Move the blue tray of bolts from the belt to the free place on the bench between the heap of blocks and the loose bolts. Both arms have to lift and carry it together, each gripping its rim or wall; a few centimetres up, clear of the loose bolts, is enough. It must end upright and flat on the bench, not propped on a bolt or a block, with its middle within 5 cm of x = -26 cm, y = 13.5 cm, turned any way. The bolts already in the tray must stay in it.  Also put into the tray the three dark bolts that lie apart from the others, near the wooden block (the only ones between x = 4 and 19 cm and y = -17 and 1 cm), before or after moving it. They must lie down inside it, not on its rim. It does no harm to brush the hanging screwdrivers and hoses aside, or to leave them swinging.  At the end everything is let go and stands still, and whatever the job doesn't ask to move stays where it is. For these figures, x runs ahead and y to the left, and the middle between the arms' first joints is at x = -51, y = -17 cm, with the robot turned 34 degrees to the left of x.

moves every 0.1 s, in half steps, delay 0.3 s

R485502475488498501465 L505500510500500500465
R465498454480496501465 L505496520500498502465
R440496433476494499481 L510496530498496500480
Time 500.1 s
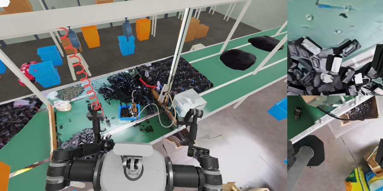C550 R600797395500600503600500494080e604780327 L387797408500600504600501494080e411776341

R421498414470492500495 L514494535498496500495e467490526
R398498429484492501500 L518492545498498502500e462488530
R383496450498492500500 L513496551496498504500
R370494473504492500500e436504495 L521494555496496502500
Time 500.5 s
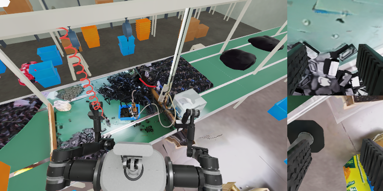C550 R589798379501598482600499499047e600780327 L391798413501600502600499496047e410774344

R363492493506492500500e432494508 L527494555496496502500e482470541
R369494517508494498500 L531494554496496500500e476470541
R366494539510496499500 L525494555
R375494561516498507500 L531494552498496502500
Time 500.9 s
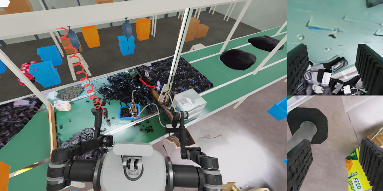C550 R564798371504598481600497503046e586782326 L397799423501600498600499497047e407769351

R382496579525500513500 L537494550496496502500
R397500590525500517500 L542494544496496502500e490458539
R403500599527500519500e469478522 L546494542496496500500e488458539
R415498603525504515500e480474529 L542496536496498502500
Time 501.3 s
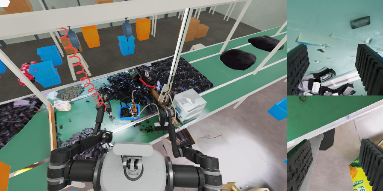C550 R539799383501600492600499504046e572778329 L404800434500600495600499499047e405762359

R424498610525502513500 L546498532496496502500
R422496612525502513500 L554498531496496500500
R424496610525502513500 L554496529496496502500e504450534
R426496610525502515500e486464537 L551494525496496502500e500450532
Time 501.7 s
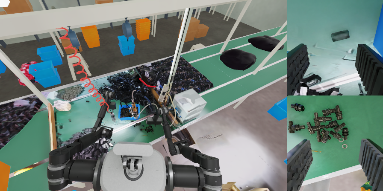C550 R521801406489599511599510503046e565773333 L415801441501600491600499502047e406753366

R430496612523502513500e492458542 L541496522
R434496614521502509500 L537496520498498502500
R432496608517502509500 L533496516
R442494583512500507500 L523492515
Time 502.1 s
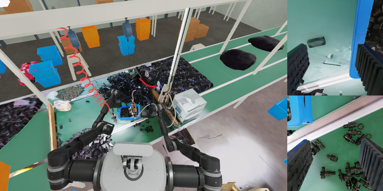C550 R506803429481594529598519505046e559766339 L427803445502599487600499505047e409743371

R459494560508500506500e496450540 L517492511500498502500e493466518
R476488533506500504500e508470528 L506494508e489478515
R497486514 L488492509
R498490506 L492494506
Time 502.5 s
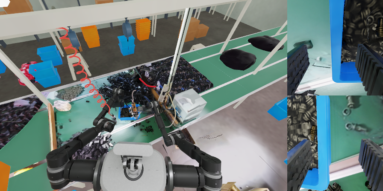C550 R494804447475590537597525505046e555758346 L436803447503599485600497506047e412736374

R496490506 L494494506
R494490504 L494494504
R494490504 L494494504
R496494504 L496498502
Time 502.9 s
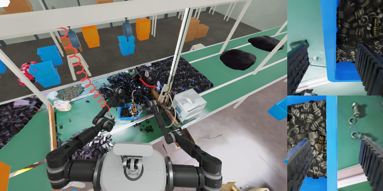C550 R494804449476589538597524506046e556755349 L435803447502599485600499505047e411735375

R498496502 L498498502
hold
hold
R492520508 L500520500
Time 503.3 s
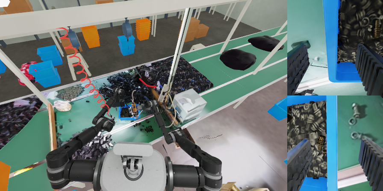C550 R494803449476589538597524506046e556754349 L434803448502599485600499506047e411735375

R483540515 L500540498
R477554517 L498548494
R473556519e489460523 L500554492
R481542511e495462524 L500544494
R491528511 L500532494e486498505
R494512506 L500514498e486498507
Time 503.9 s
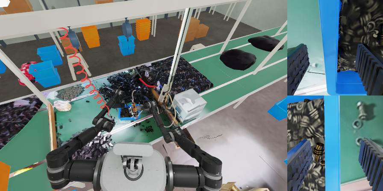C550 R490814453475589539597524505046e553751351 L434812448502599486600499506047e410736375

L490504501
L498500500
hold
hold
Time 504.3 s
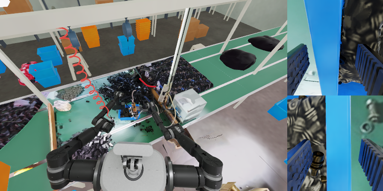C550 R488817454476589539597524506046e553746353 L434816447502599486600499506047e409737375

hold
R500500500500500500460 L500500500500500500460
R500500500500500500460 L500500500500500500460
R500500500500500500471 L500500500500500500470
R500500500500500500490 L500500500500500500490
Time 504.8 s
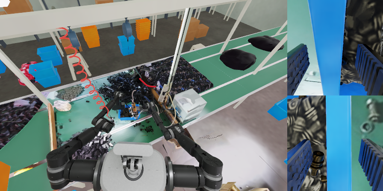C550 R488817455476589539597524506030e553746353 L434816447502599486600499506030e409737375

R500500500498500500495 L498500500500500500494
R500500500500500500495 L500500500500500500494
R500500500500502500495 L500500502500500500494
hold
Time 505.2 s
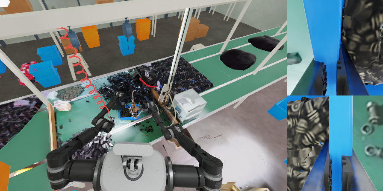C550 R488816455476589539597523507006e552746354 L434816447502599486600499506007e409737375

hold
hold
hold
R504480496 L506480496
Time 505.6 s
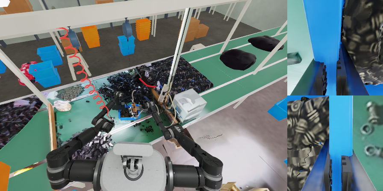C550 R488816455476589539597523507006e553746354 L434816447502599486600499506007e409737375

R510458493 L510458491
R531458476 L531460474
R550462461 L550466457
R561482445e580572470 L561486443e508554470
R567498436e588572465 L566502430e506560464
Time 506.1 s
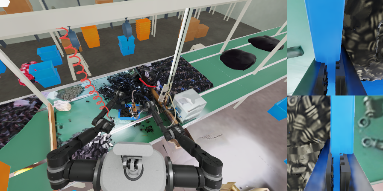C550 R491812450476590537597523506004e557751351 L436809445501599486600499504006e409741373

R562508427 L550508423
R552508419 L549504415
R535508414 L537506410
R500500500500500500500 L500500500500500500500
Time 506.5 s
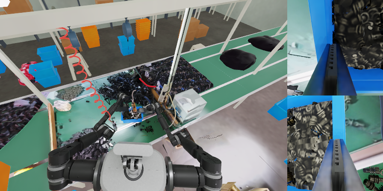C550 R502807438476589538597524505000e570763345 L448806431501599486600500506000e411751366

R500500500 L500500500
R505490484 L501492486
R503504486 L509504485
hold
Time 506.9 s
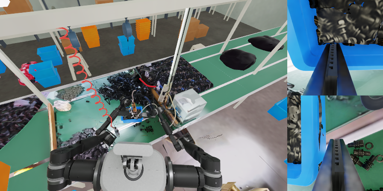C550 R506806431476589539597525504000e576770339 L450806424500599486600501507000e414759360

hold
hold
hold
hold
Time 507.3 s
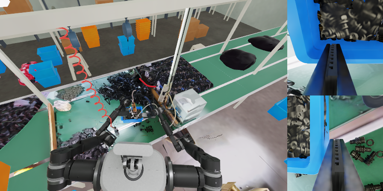C550 R506807428475589538597525504000e577771339 L452806422501599486600500506000e414759359

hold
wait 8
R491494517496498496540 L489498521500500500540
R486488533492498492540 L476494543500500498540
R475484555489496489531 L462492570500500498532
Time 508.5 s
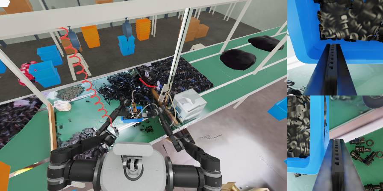C550 R506807428475589538597525505000e575769340 L452806422501599486600500506000e413758361

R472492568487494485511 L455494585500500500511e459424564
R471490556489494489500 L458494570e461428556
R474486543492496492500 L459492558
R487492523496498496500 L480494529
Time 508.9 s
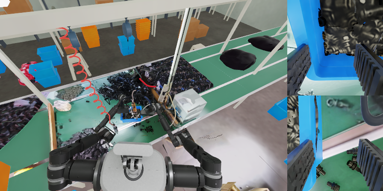C550 R504808438484594529599515506044e568759348 L447806434503599485600498506045e410751367

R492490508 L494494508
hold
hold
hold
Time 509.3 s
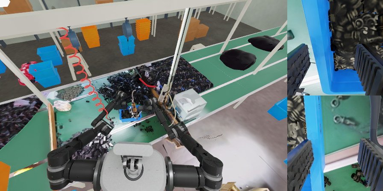C550 R501806444486596526599513507044e561747356 L441806441501599486600500507045e406742373

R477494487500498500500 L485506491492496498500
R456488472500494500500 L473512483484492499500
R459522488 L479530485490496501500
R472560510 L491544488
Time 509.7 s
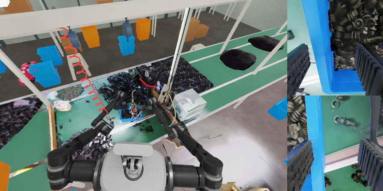C550 R500805444486595526599513508044e560747355 L441806440502599484600499507045e406742373

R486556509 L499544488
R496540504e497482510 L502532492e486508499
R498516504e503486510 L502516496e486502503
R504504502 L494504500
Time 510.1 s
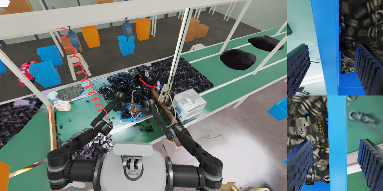C550 R494814443485596525599512510044e556746355 L438813438503598479600499509045e405742373

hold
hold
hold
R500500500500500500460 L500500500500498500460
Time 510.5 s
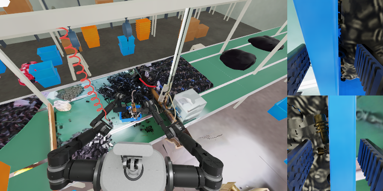C550 R493816443485596525599513510044e555744356 L439815437503598479600499509045e404743373

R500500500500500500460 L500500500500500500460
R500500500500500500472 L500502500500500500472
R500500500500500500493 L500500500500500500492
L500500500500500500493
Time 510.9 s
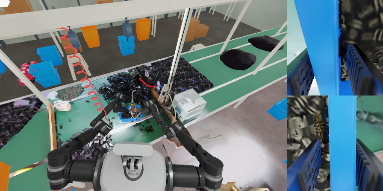C550 R493816443485596525599513510008e555744356 L439815437503598479600499509008e404743373

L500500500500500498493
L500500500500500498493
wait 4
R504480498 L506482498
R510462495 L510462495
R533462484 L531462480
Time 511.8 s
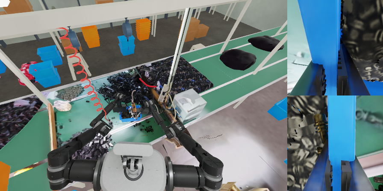C550 R493816443485596525599513511005e556745355 L439815437503598479600499510008e404743373

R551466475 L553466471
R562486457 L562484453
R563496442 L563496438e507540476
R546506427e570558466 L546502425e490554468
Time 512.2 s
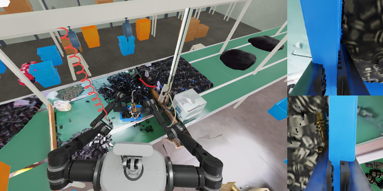C550 R498809438485596524599513511004e563750354 L444808434503598478599499510008e404746371

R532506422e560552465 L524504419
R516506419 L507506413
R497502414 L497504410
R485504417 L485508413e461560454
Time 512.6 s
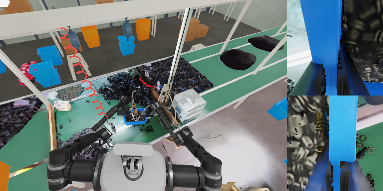C550 R508808424485596524599513510004e576762347 L453807419503598479600499510007e405756365

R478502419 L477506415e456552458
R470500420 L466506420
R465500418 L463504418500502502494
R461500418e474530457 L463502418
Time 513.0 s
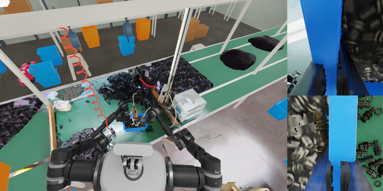C550 R505808406485596525599512511004e579770340 L451807401503598479599499510007e400769354

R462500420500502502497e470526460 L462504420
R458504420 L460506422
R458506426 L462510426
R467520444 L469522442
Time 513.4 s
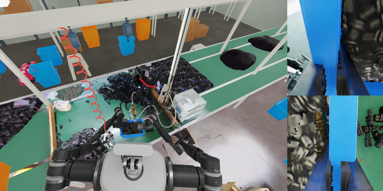C550 R498808389485596525599512510004e576776332 L444807385503598479600499509007e393778344

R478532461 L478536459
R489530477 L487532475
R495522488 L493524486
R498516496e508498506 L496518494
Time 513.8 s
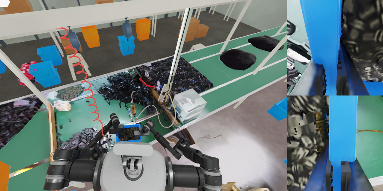C550 R492812377485596525599512510004e573779326 L438811373503598479600499509007e387785335

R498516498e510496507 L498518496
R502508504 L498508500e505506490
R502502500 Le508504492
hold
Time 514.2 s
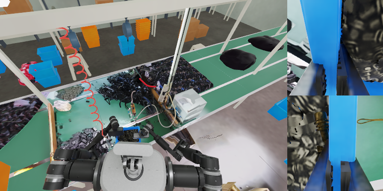C550 R491816375485596525599513510004e574780324 L436815371503598480600499509007e385787331

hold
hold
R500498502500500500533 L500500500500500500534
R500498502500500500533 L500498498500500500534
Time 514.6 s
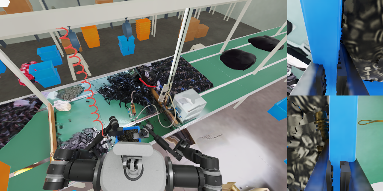C550 R491816375485596525599513510004e574780325 L436815371503598480600499509007e386787330

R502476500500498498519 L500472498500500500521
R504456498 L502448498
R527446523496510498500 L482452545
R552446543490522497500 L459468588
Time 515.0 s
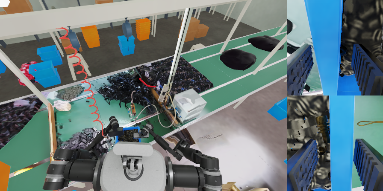C550 R492815375486596525599512509036e574779326 L436814370501598478600500509040e386786332

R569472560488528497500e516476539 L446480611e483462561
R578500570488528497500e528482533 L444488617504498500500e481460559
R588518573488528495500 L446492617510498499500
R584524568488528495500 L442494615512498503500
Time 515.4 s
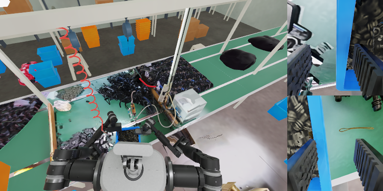C550 R500805382490597520599511495036e574776331 L429807384502598478600500507040e385781341

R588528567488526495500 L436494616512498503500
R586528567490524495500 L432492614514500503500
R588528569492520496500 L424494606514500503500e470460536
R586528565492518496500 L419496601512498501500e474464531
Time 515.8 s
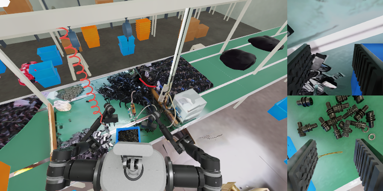C550 R518810397498599512596505474036e579773337 L418806408502599486600499508040e378772351

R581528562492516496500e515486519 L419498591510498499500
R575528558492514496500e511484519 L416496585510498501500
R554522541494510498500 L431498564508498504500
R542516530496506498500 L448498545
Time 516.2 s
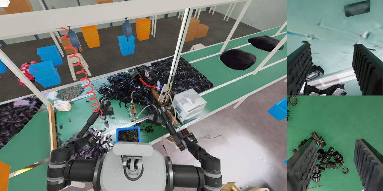C550 R535816410502600506592501461036e584769341 L403807430502600495600499507040e372764358

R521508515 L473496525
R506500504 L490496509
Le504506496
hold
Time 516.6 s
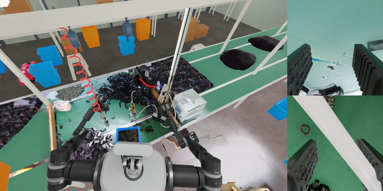C550 R544820417503600503590498455036e586767344 L391807440500600498600500509040e367759362

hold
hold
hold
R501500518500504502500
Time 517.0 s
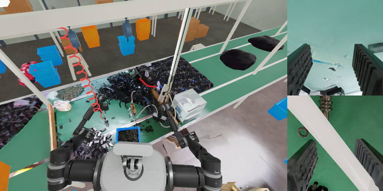C550 R544820417503600503590498456036e586767344 L392806441501600499600499508040e367758363

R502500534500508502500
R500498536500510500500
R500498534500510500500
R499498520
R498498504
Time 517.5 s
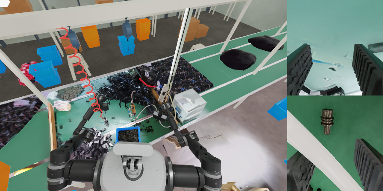C550 R546820423503600503587498451036e585765346 L392806441501600499600499508040e367758363

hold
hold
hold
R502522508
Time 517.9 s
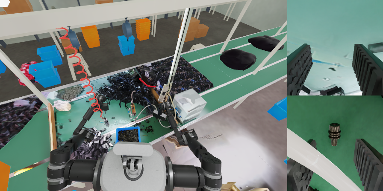C550 R546820425503600503586499449036e583762349 L392806441501600499600499508040e367758363

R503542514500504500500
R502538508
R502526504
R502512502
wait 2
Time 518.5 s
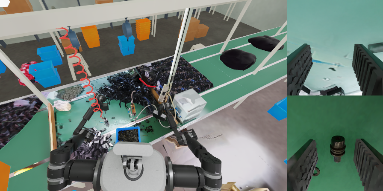C550 R546827428503600503585499447036e582762349 L392806441501600499600499508040e367758363

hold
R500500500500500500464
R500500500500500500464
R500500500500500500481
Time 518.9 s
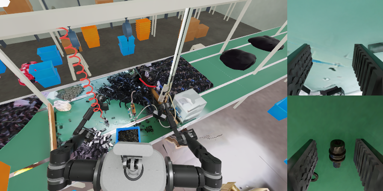C550 R547827428503600503585499447036e582762349 L392806441501600499600499508040e367758363

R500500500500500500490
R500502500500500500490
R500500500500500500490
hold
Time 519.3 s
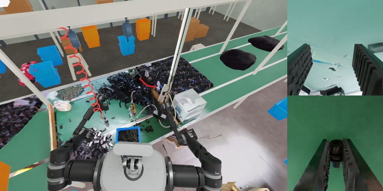C550 R546827428503600503585499447011e582762349 L392806441501600499600499508040e367758363

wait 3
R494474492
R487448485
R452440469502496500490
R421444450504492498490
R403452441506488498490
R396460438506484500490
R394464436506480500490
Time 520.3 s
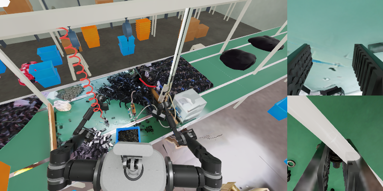C550 R538816421504600504586498449011e579763347 L392806441501600499600499508040e367758363

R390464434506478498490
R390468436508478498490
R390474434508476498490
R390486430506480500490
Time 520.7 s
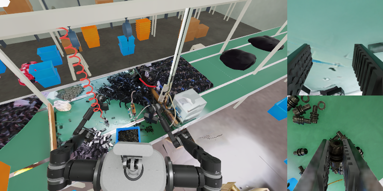C550 R516808408505599509592499461011e569765344 L392806441501600499600499508040e367758363

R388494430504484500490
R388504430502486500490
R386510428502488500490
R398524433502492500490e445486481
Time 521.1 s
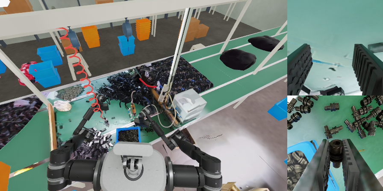C550 R494804394505599514597499474011e557764339 L392806441501600499600499508040e367758363

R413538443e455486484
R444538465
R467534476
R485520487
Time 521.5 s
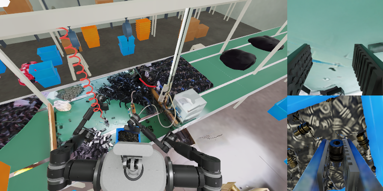C550 R473810381505599516598499479011e545763334 L392806441501600499600499508040e367758363

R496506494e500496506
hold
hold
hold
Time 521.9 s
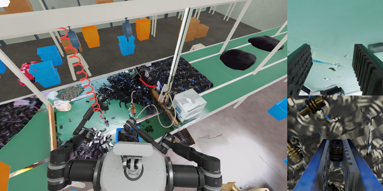C550 R469815377505599516598499480011e542762333 L392806441501600499600499508040e367758363

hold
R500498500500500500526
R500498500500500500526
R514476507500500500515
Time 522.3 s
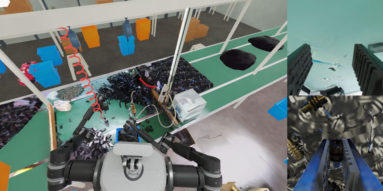C550 R468814378505599516598499480011e542762333 L392806441501600499600499508040e367758363

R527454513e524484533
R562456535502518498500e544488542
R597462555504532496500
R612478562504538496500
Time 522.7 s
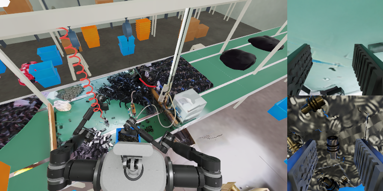C550 R470810378504599515598499480036e545761335 L392806441501600499600499508040e367758363

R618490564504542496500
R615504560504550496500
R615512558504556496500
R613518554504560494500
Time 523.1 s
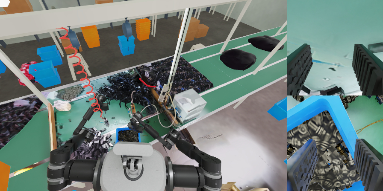C550 R492805389512598515589497454036e555761341 L392806441501600499600499508040e367758363

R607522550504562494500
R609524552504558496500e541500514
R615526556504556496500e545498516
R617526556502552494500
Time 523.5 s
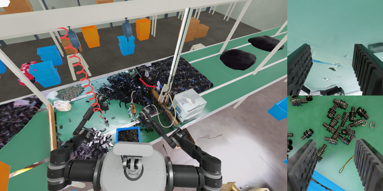C550 R515807402522597512559497420036e565763344 L392806441501600499600499508040e367758363

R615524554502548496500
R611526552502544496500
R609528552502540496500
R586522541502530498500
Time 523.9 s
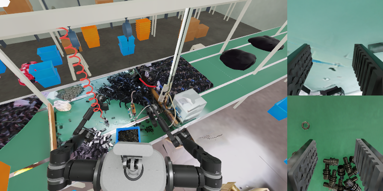C550 R539813413528596503523497403036e573762347 L392806441501600499600499508040e367758363

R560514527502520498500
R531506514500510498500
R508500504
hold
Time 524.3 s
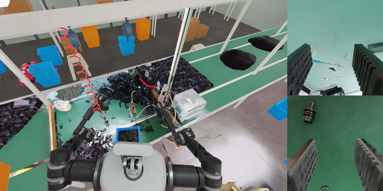C550 R557818422531595498500498400036e578761349 L392806441501600499600499508040e367758363

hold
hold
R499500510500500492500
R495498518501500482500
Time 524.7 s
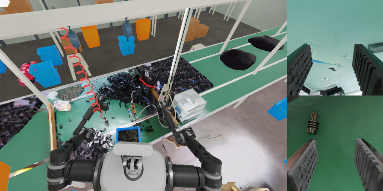C550 R558818422531595497499498400036e578759351 L392806441501600499600499508040e367758363

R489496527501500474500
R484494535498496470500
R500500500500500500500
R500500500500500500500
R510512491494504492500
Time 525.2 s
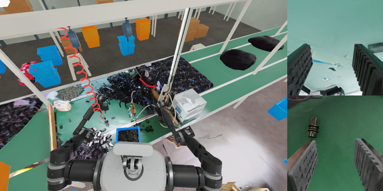C550 R559820421539592493495494400036e576757352 L392806441501600499600499508040e367758363

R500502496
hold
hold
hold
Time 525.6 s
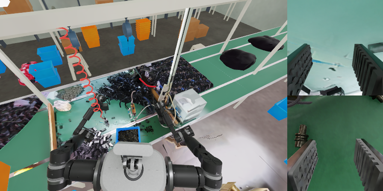C550 R561821420540591491494493400036e575756353 L392806441501600499600499508040e367758363

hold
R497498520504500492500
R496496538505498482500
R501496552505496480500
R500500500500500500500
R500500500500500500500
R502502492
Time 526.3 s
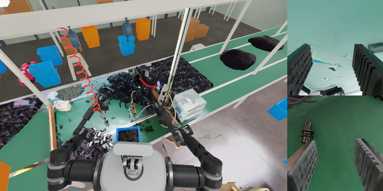C550 R561822419543589489492492401036e573755353 L392806441501600499600499508040e367758363

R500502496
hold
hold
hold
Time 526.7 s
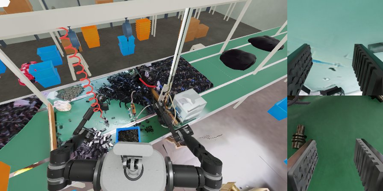C550 R562822420544589489492492401036e574756353 L392806441501600499600499508040e367758363

hold
R499494510509498510500
R497490520517494517500
R502488530523492525500
R500484534530492530500
R504488528525494525500
R505496516517496517500
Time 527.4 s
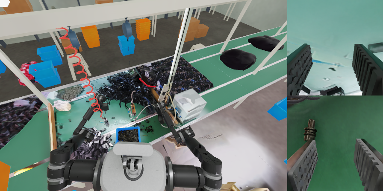C550 R559820424532595501497502400036e579760350 L392806441501600499600499508040e367758363

R505498510509500510500
R506500502
R502498502
R502498502
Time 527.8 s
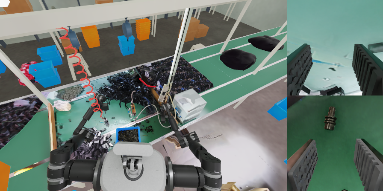C550 R558819427517597514501514401036e587767344 L392806441501600499600499508040e367758363

R504498502
R504498502
hold
hold
R502498502
R502498504
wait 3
R521506509
R539514516
R539528518
R500500500500500500500
R500500500500500500500
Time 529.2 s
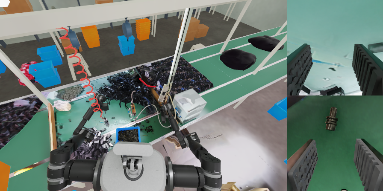C550 R558818425517598514502514401036e588768344 L392806441501600499600499508040e367758363

R492498504
R496494498
hold
hold
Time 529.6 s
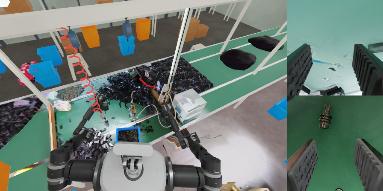C550 R558820425516598513504513401036e588768343 L392806441501600499600499508040e367758363

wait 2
R502500500502488494500
R504500500505474488500
R510500499507460480500
R514502497509450473500
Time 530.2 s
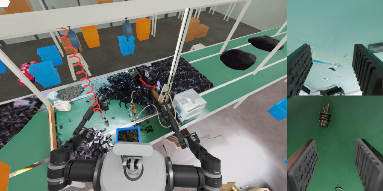C550 R557819425517598514508513401036e589768343 L392806441501600499600499508040e367758363

R514502497510448471500
R514502497510448471500
R514502497508446471500
R514502497508446470500
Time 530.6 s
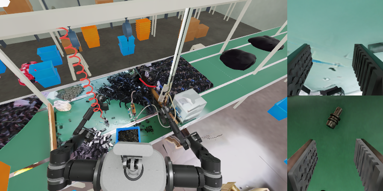C550 R559818425526592528544515411036e596769341 L392806441501600499600499508040e367758363

R516500497510448471500e551506479
R514500497509450473500e553504477
R512504495507462480500
R510504495505474484500
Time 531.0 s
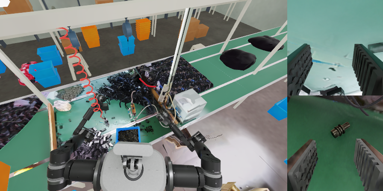C550 R561818426529583547579507439036e606769338 L392806441501600499600499508040e367758363

R508502498502486492500
hold
hold
hold
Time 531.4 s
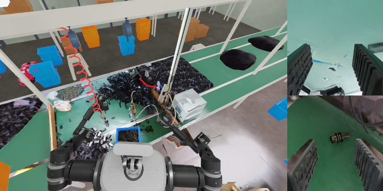C550 R562819425527578556590499457036e613769336 L392806441501600499600499508040e367758363

hold
R511518515
R522536529
R521532525
R515520519
R511514515
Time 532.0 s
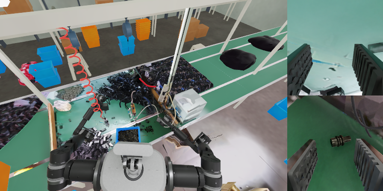C550 R564822428527578557591500458036e614769336 L392806441501600499600499508040e367758363

R507510516
R504504508
R500500502
hold
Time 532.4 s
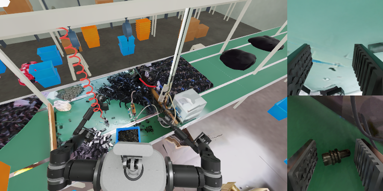C550 R567826431527578556590499457036e614769336 L392806441501600499600499508040e367758363

hold
R500500500500500500464
R500502500500500500464
R500500500500500500476
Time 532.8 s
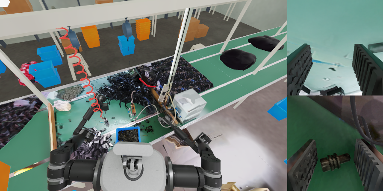C550 R567826432527578556590499457036e614768336 L392806441501600499600499508040e367758363

R500500500500500500476
R500500500500500500476
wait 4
R491480484
R484458467
R453448452498498500490
R425446438496496502490
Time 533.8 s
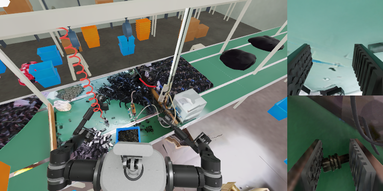C550 R567825431528578556590499457025e613768336 L392806441501600499600499508040e367758363

R400454437494494504490
R390464438494492504490
R389468440492492504490e422516502
R386472438490490505490e414514501
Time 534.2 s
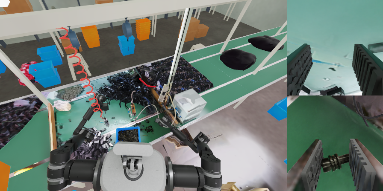C550 R554815418526581553591498459025e608769337 L392806441501600499600499508040e367758363

R380474436488490507490
R382476436488490505490
R384478438490488505490
R384480436488488507490
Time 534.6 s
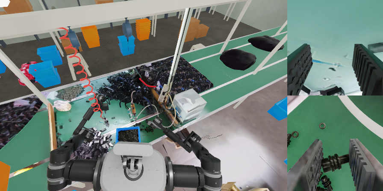C550 R531808406521585549593498464025e592771338 L392806441501600499600499508040e367758363

R386484434488490507490
R384488434490490505490
R384498432488490505490
R386504432488488507490
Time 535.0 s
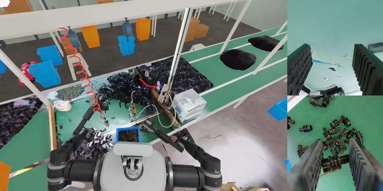C550 R508804392514589543596498472025e574770338 L392806441501600499600499508040e367758363

R403522439492492504490
R417540448494496502490
R448544465
R475540479
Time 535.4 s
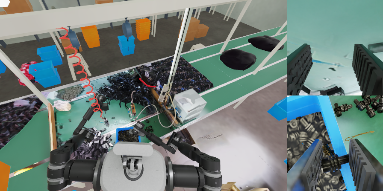C550 R486806379509592537598499478025e559770334 L392806441501600499600499508040e367758363

R489522491
R498506496
hold
hold
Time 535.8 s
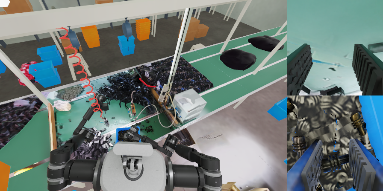C550 R479814374509593535598499479025e553770329 L392806441501600499600499508040e367758363

R500498500500500500517
R500496500500500500517
R512474503500500500511
R524454507
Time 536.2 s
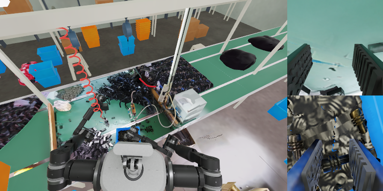C550 R479814374509593535598499479030e553771329 L392806441501600499600499508040e367758363

R563454521500510500500
R598458531498520502500e566498534
R618482538498520502500e588508529
R626502541500518500500
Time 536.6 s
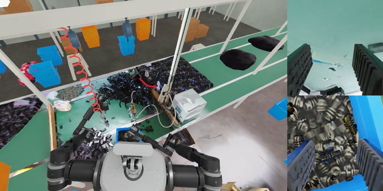C550 R484807375509593535597499477041e557770332 L392806441501600499600499508040e367758363

R626514537498520500500
R628520535498520500500
R628522535498518500500
R626524535498516500500
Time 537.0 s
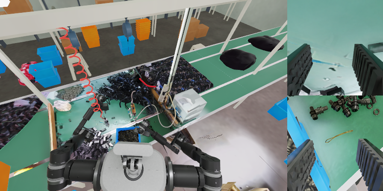C550 R509805383512594532593500463041e574772335 L392806441501600499600499508040e367758363

R628524535498516500500
R628524533498516498500
R628524533498514498500
R628526531498514500500
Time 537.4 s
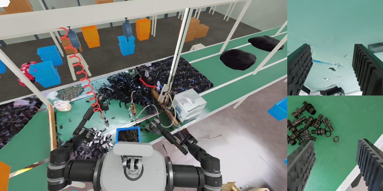C550 R534809390515595528588500452041e593775333 L392806441501600499600499508040e367758363

R626528531498514500500
R620528530498512498500
R595522523498510498500
R571516516498508498500
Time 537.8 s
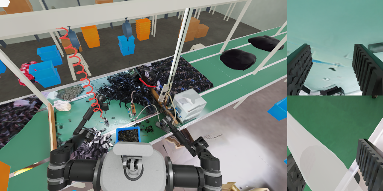C550 R559814397517595526583500444041e610774330 L392806441501600499600499508040e367758363

R536510508
R508502502e512492501
Re510494503
hold
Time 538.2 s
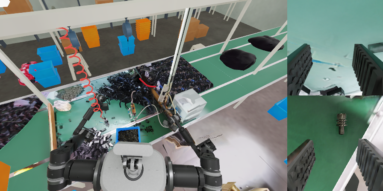C550 R574818400519595524580499440041e620773327 L392806441501600499600499508040e367758363

hold
hold
hold
R511508511510496493500
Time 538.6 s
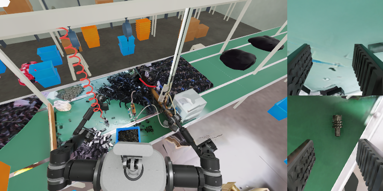C550 R574818400519595523580499440041e622773327 L392806441501600499600499508040e367758363

R519518523519494487500
R525530525515496487500
R523538523508496494500
R519532517
R513524509
R504510504
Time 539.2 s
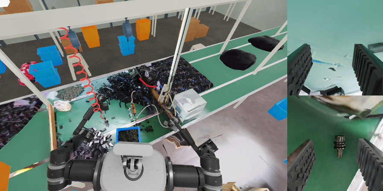C550 R578823407524590535582500443041e623773325 L392806441501600499600499508040e367758363

hold
hold
hold
R500500500500500500460
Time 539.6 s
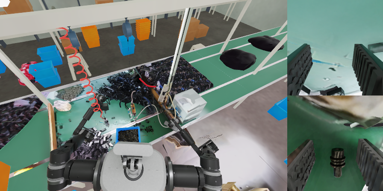C550 R580826408525590535582500443041e624773324 L392806441501600499600499508040e367758363

R500500500500500500460
R500500500500500500476
R500500500500500498490
R500500500500500500490
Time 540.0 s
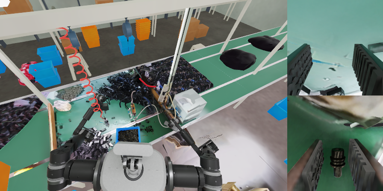C550 R580826408525590535582500443011e624773324 L392806441501600499600499508040e367758363

R498500500500500500490
hold
hold
hold
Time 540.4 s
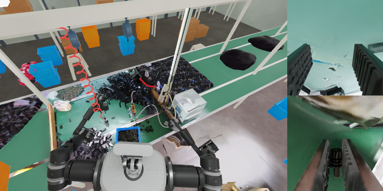C550 R580826408525590535582499443011e624773324 L392806441501600499600499508040e367758363

hold
R491478488
R481456475
R440444473500496502490
R406442473500492502490
R383454476500488502490
R373464481500488502490
R369468479498486502490
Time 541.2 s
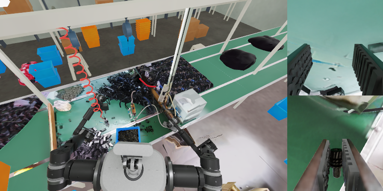C550 R570817401525591534583498444011e618773327 L392806441501600499600499508040e367758363

R367470479498484502490
R367472479498484502490
R369474479498484504490
R369478479498484504490e407484523
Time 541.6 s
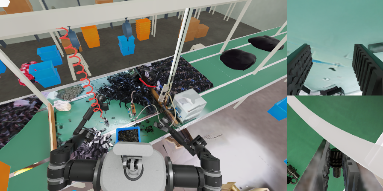C550 R544810397521591535588498453011e601773334 L392806441501600499600499508040e367758363

R369480479498482502490
R371482479498482500490
R368486475498484502490
R368496473496482502490
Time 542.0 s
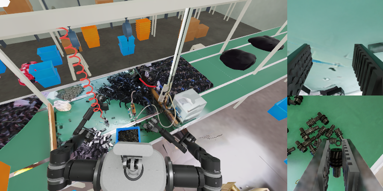C550 R518806392516592536593498463011e581771338 L392806441501600499600499508040e367758363

R370502473496482502490
R387520476498488502490
R403538477498492502490
R439540485
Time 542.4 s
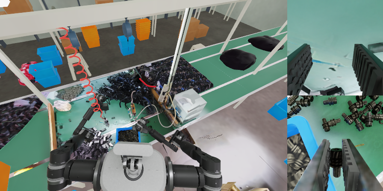C550 R491805388510593535597499475011e563767338 L392806441501600499600499508040e367758363

R471540490
R490520495
R498506496e500494506
Re502494508
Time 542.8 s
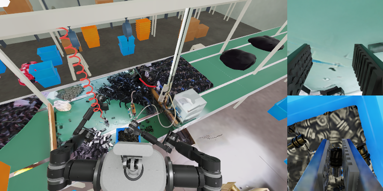C550 R477813385508593536598500479011e552765335 L392806441501600499600499508040e367758363

hold
hold
hold
R500498500500500500531
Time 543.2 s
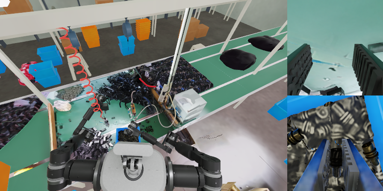C550 R477814384508593535598500479011e552765335 L392806441501600499600499508040e367758363

R500496500500500500531
R500470496500500500519
R502444492
R500420468
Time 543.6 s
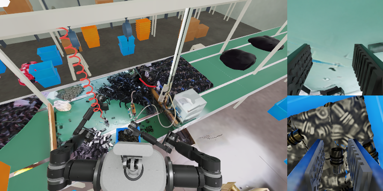C550 R477814385508593535598500479041e552765335 L392806441501600499600499508040e367758363

R501408444e493480516
R499428446e495482514
R502452458
R501476476
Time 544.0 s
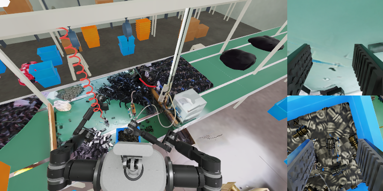C550 R479800377509594534598499478041e551763337 L392806441501600499600499508040e367758363

R498494494
hold
hold
hold
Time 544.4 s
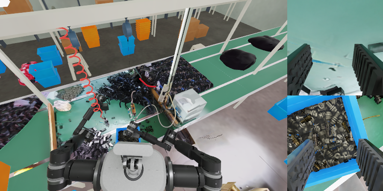C550 R479793372509593535598499479041e550761338 L392806441501600499600499508040e367758363

hold
hold
hold
hold
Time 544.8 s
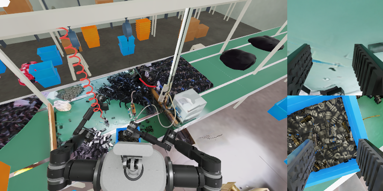C550 R479793372509593535598499479041e550761338 L392806441501600499600499508040e367758363

hold
hold
hold
hold
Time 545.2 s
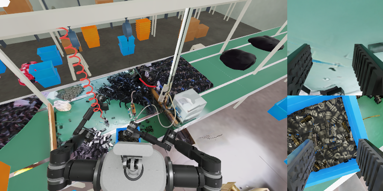C550 R479793372509593535598499479041e550761338 L392806441501600499600499508040e367758363

hold
hold
hold
hold
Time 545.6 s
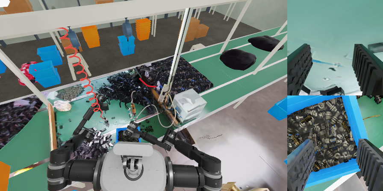C550 R479793372509593535598499479041e550761338 L392806441501600499600499508040e367758363

done
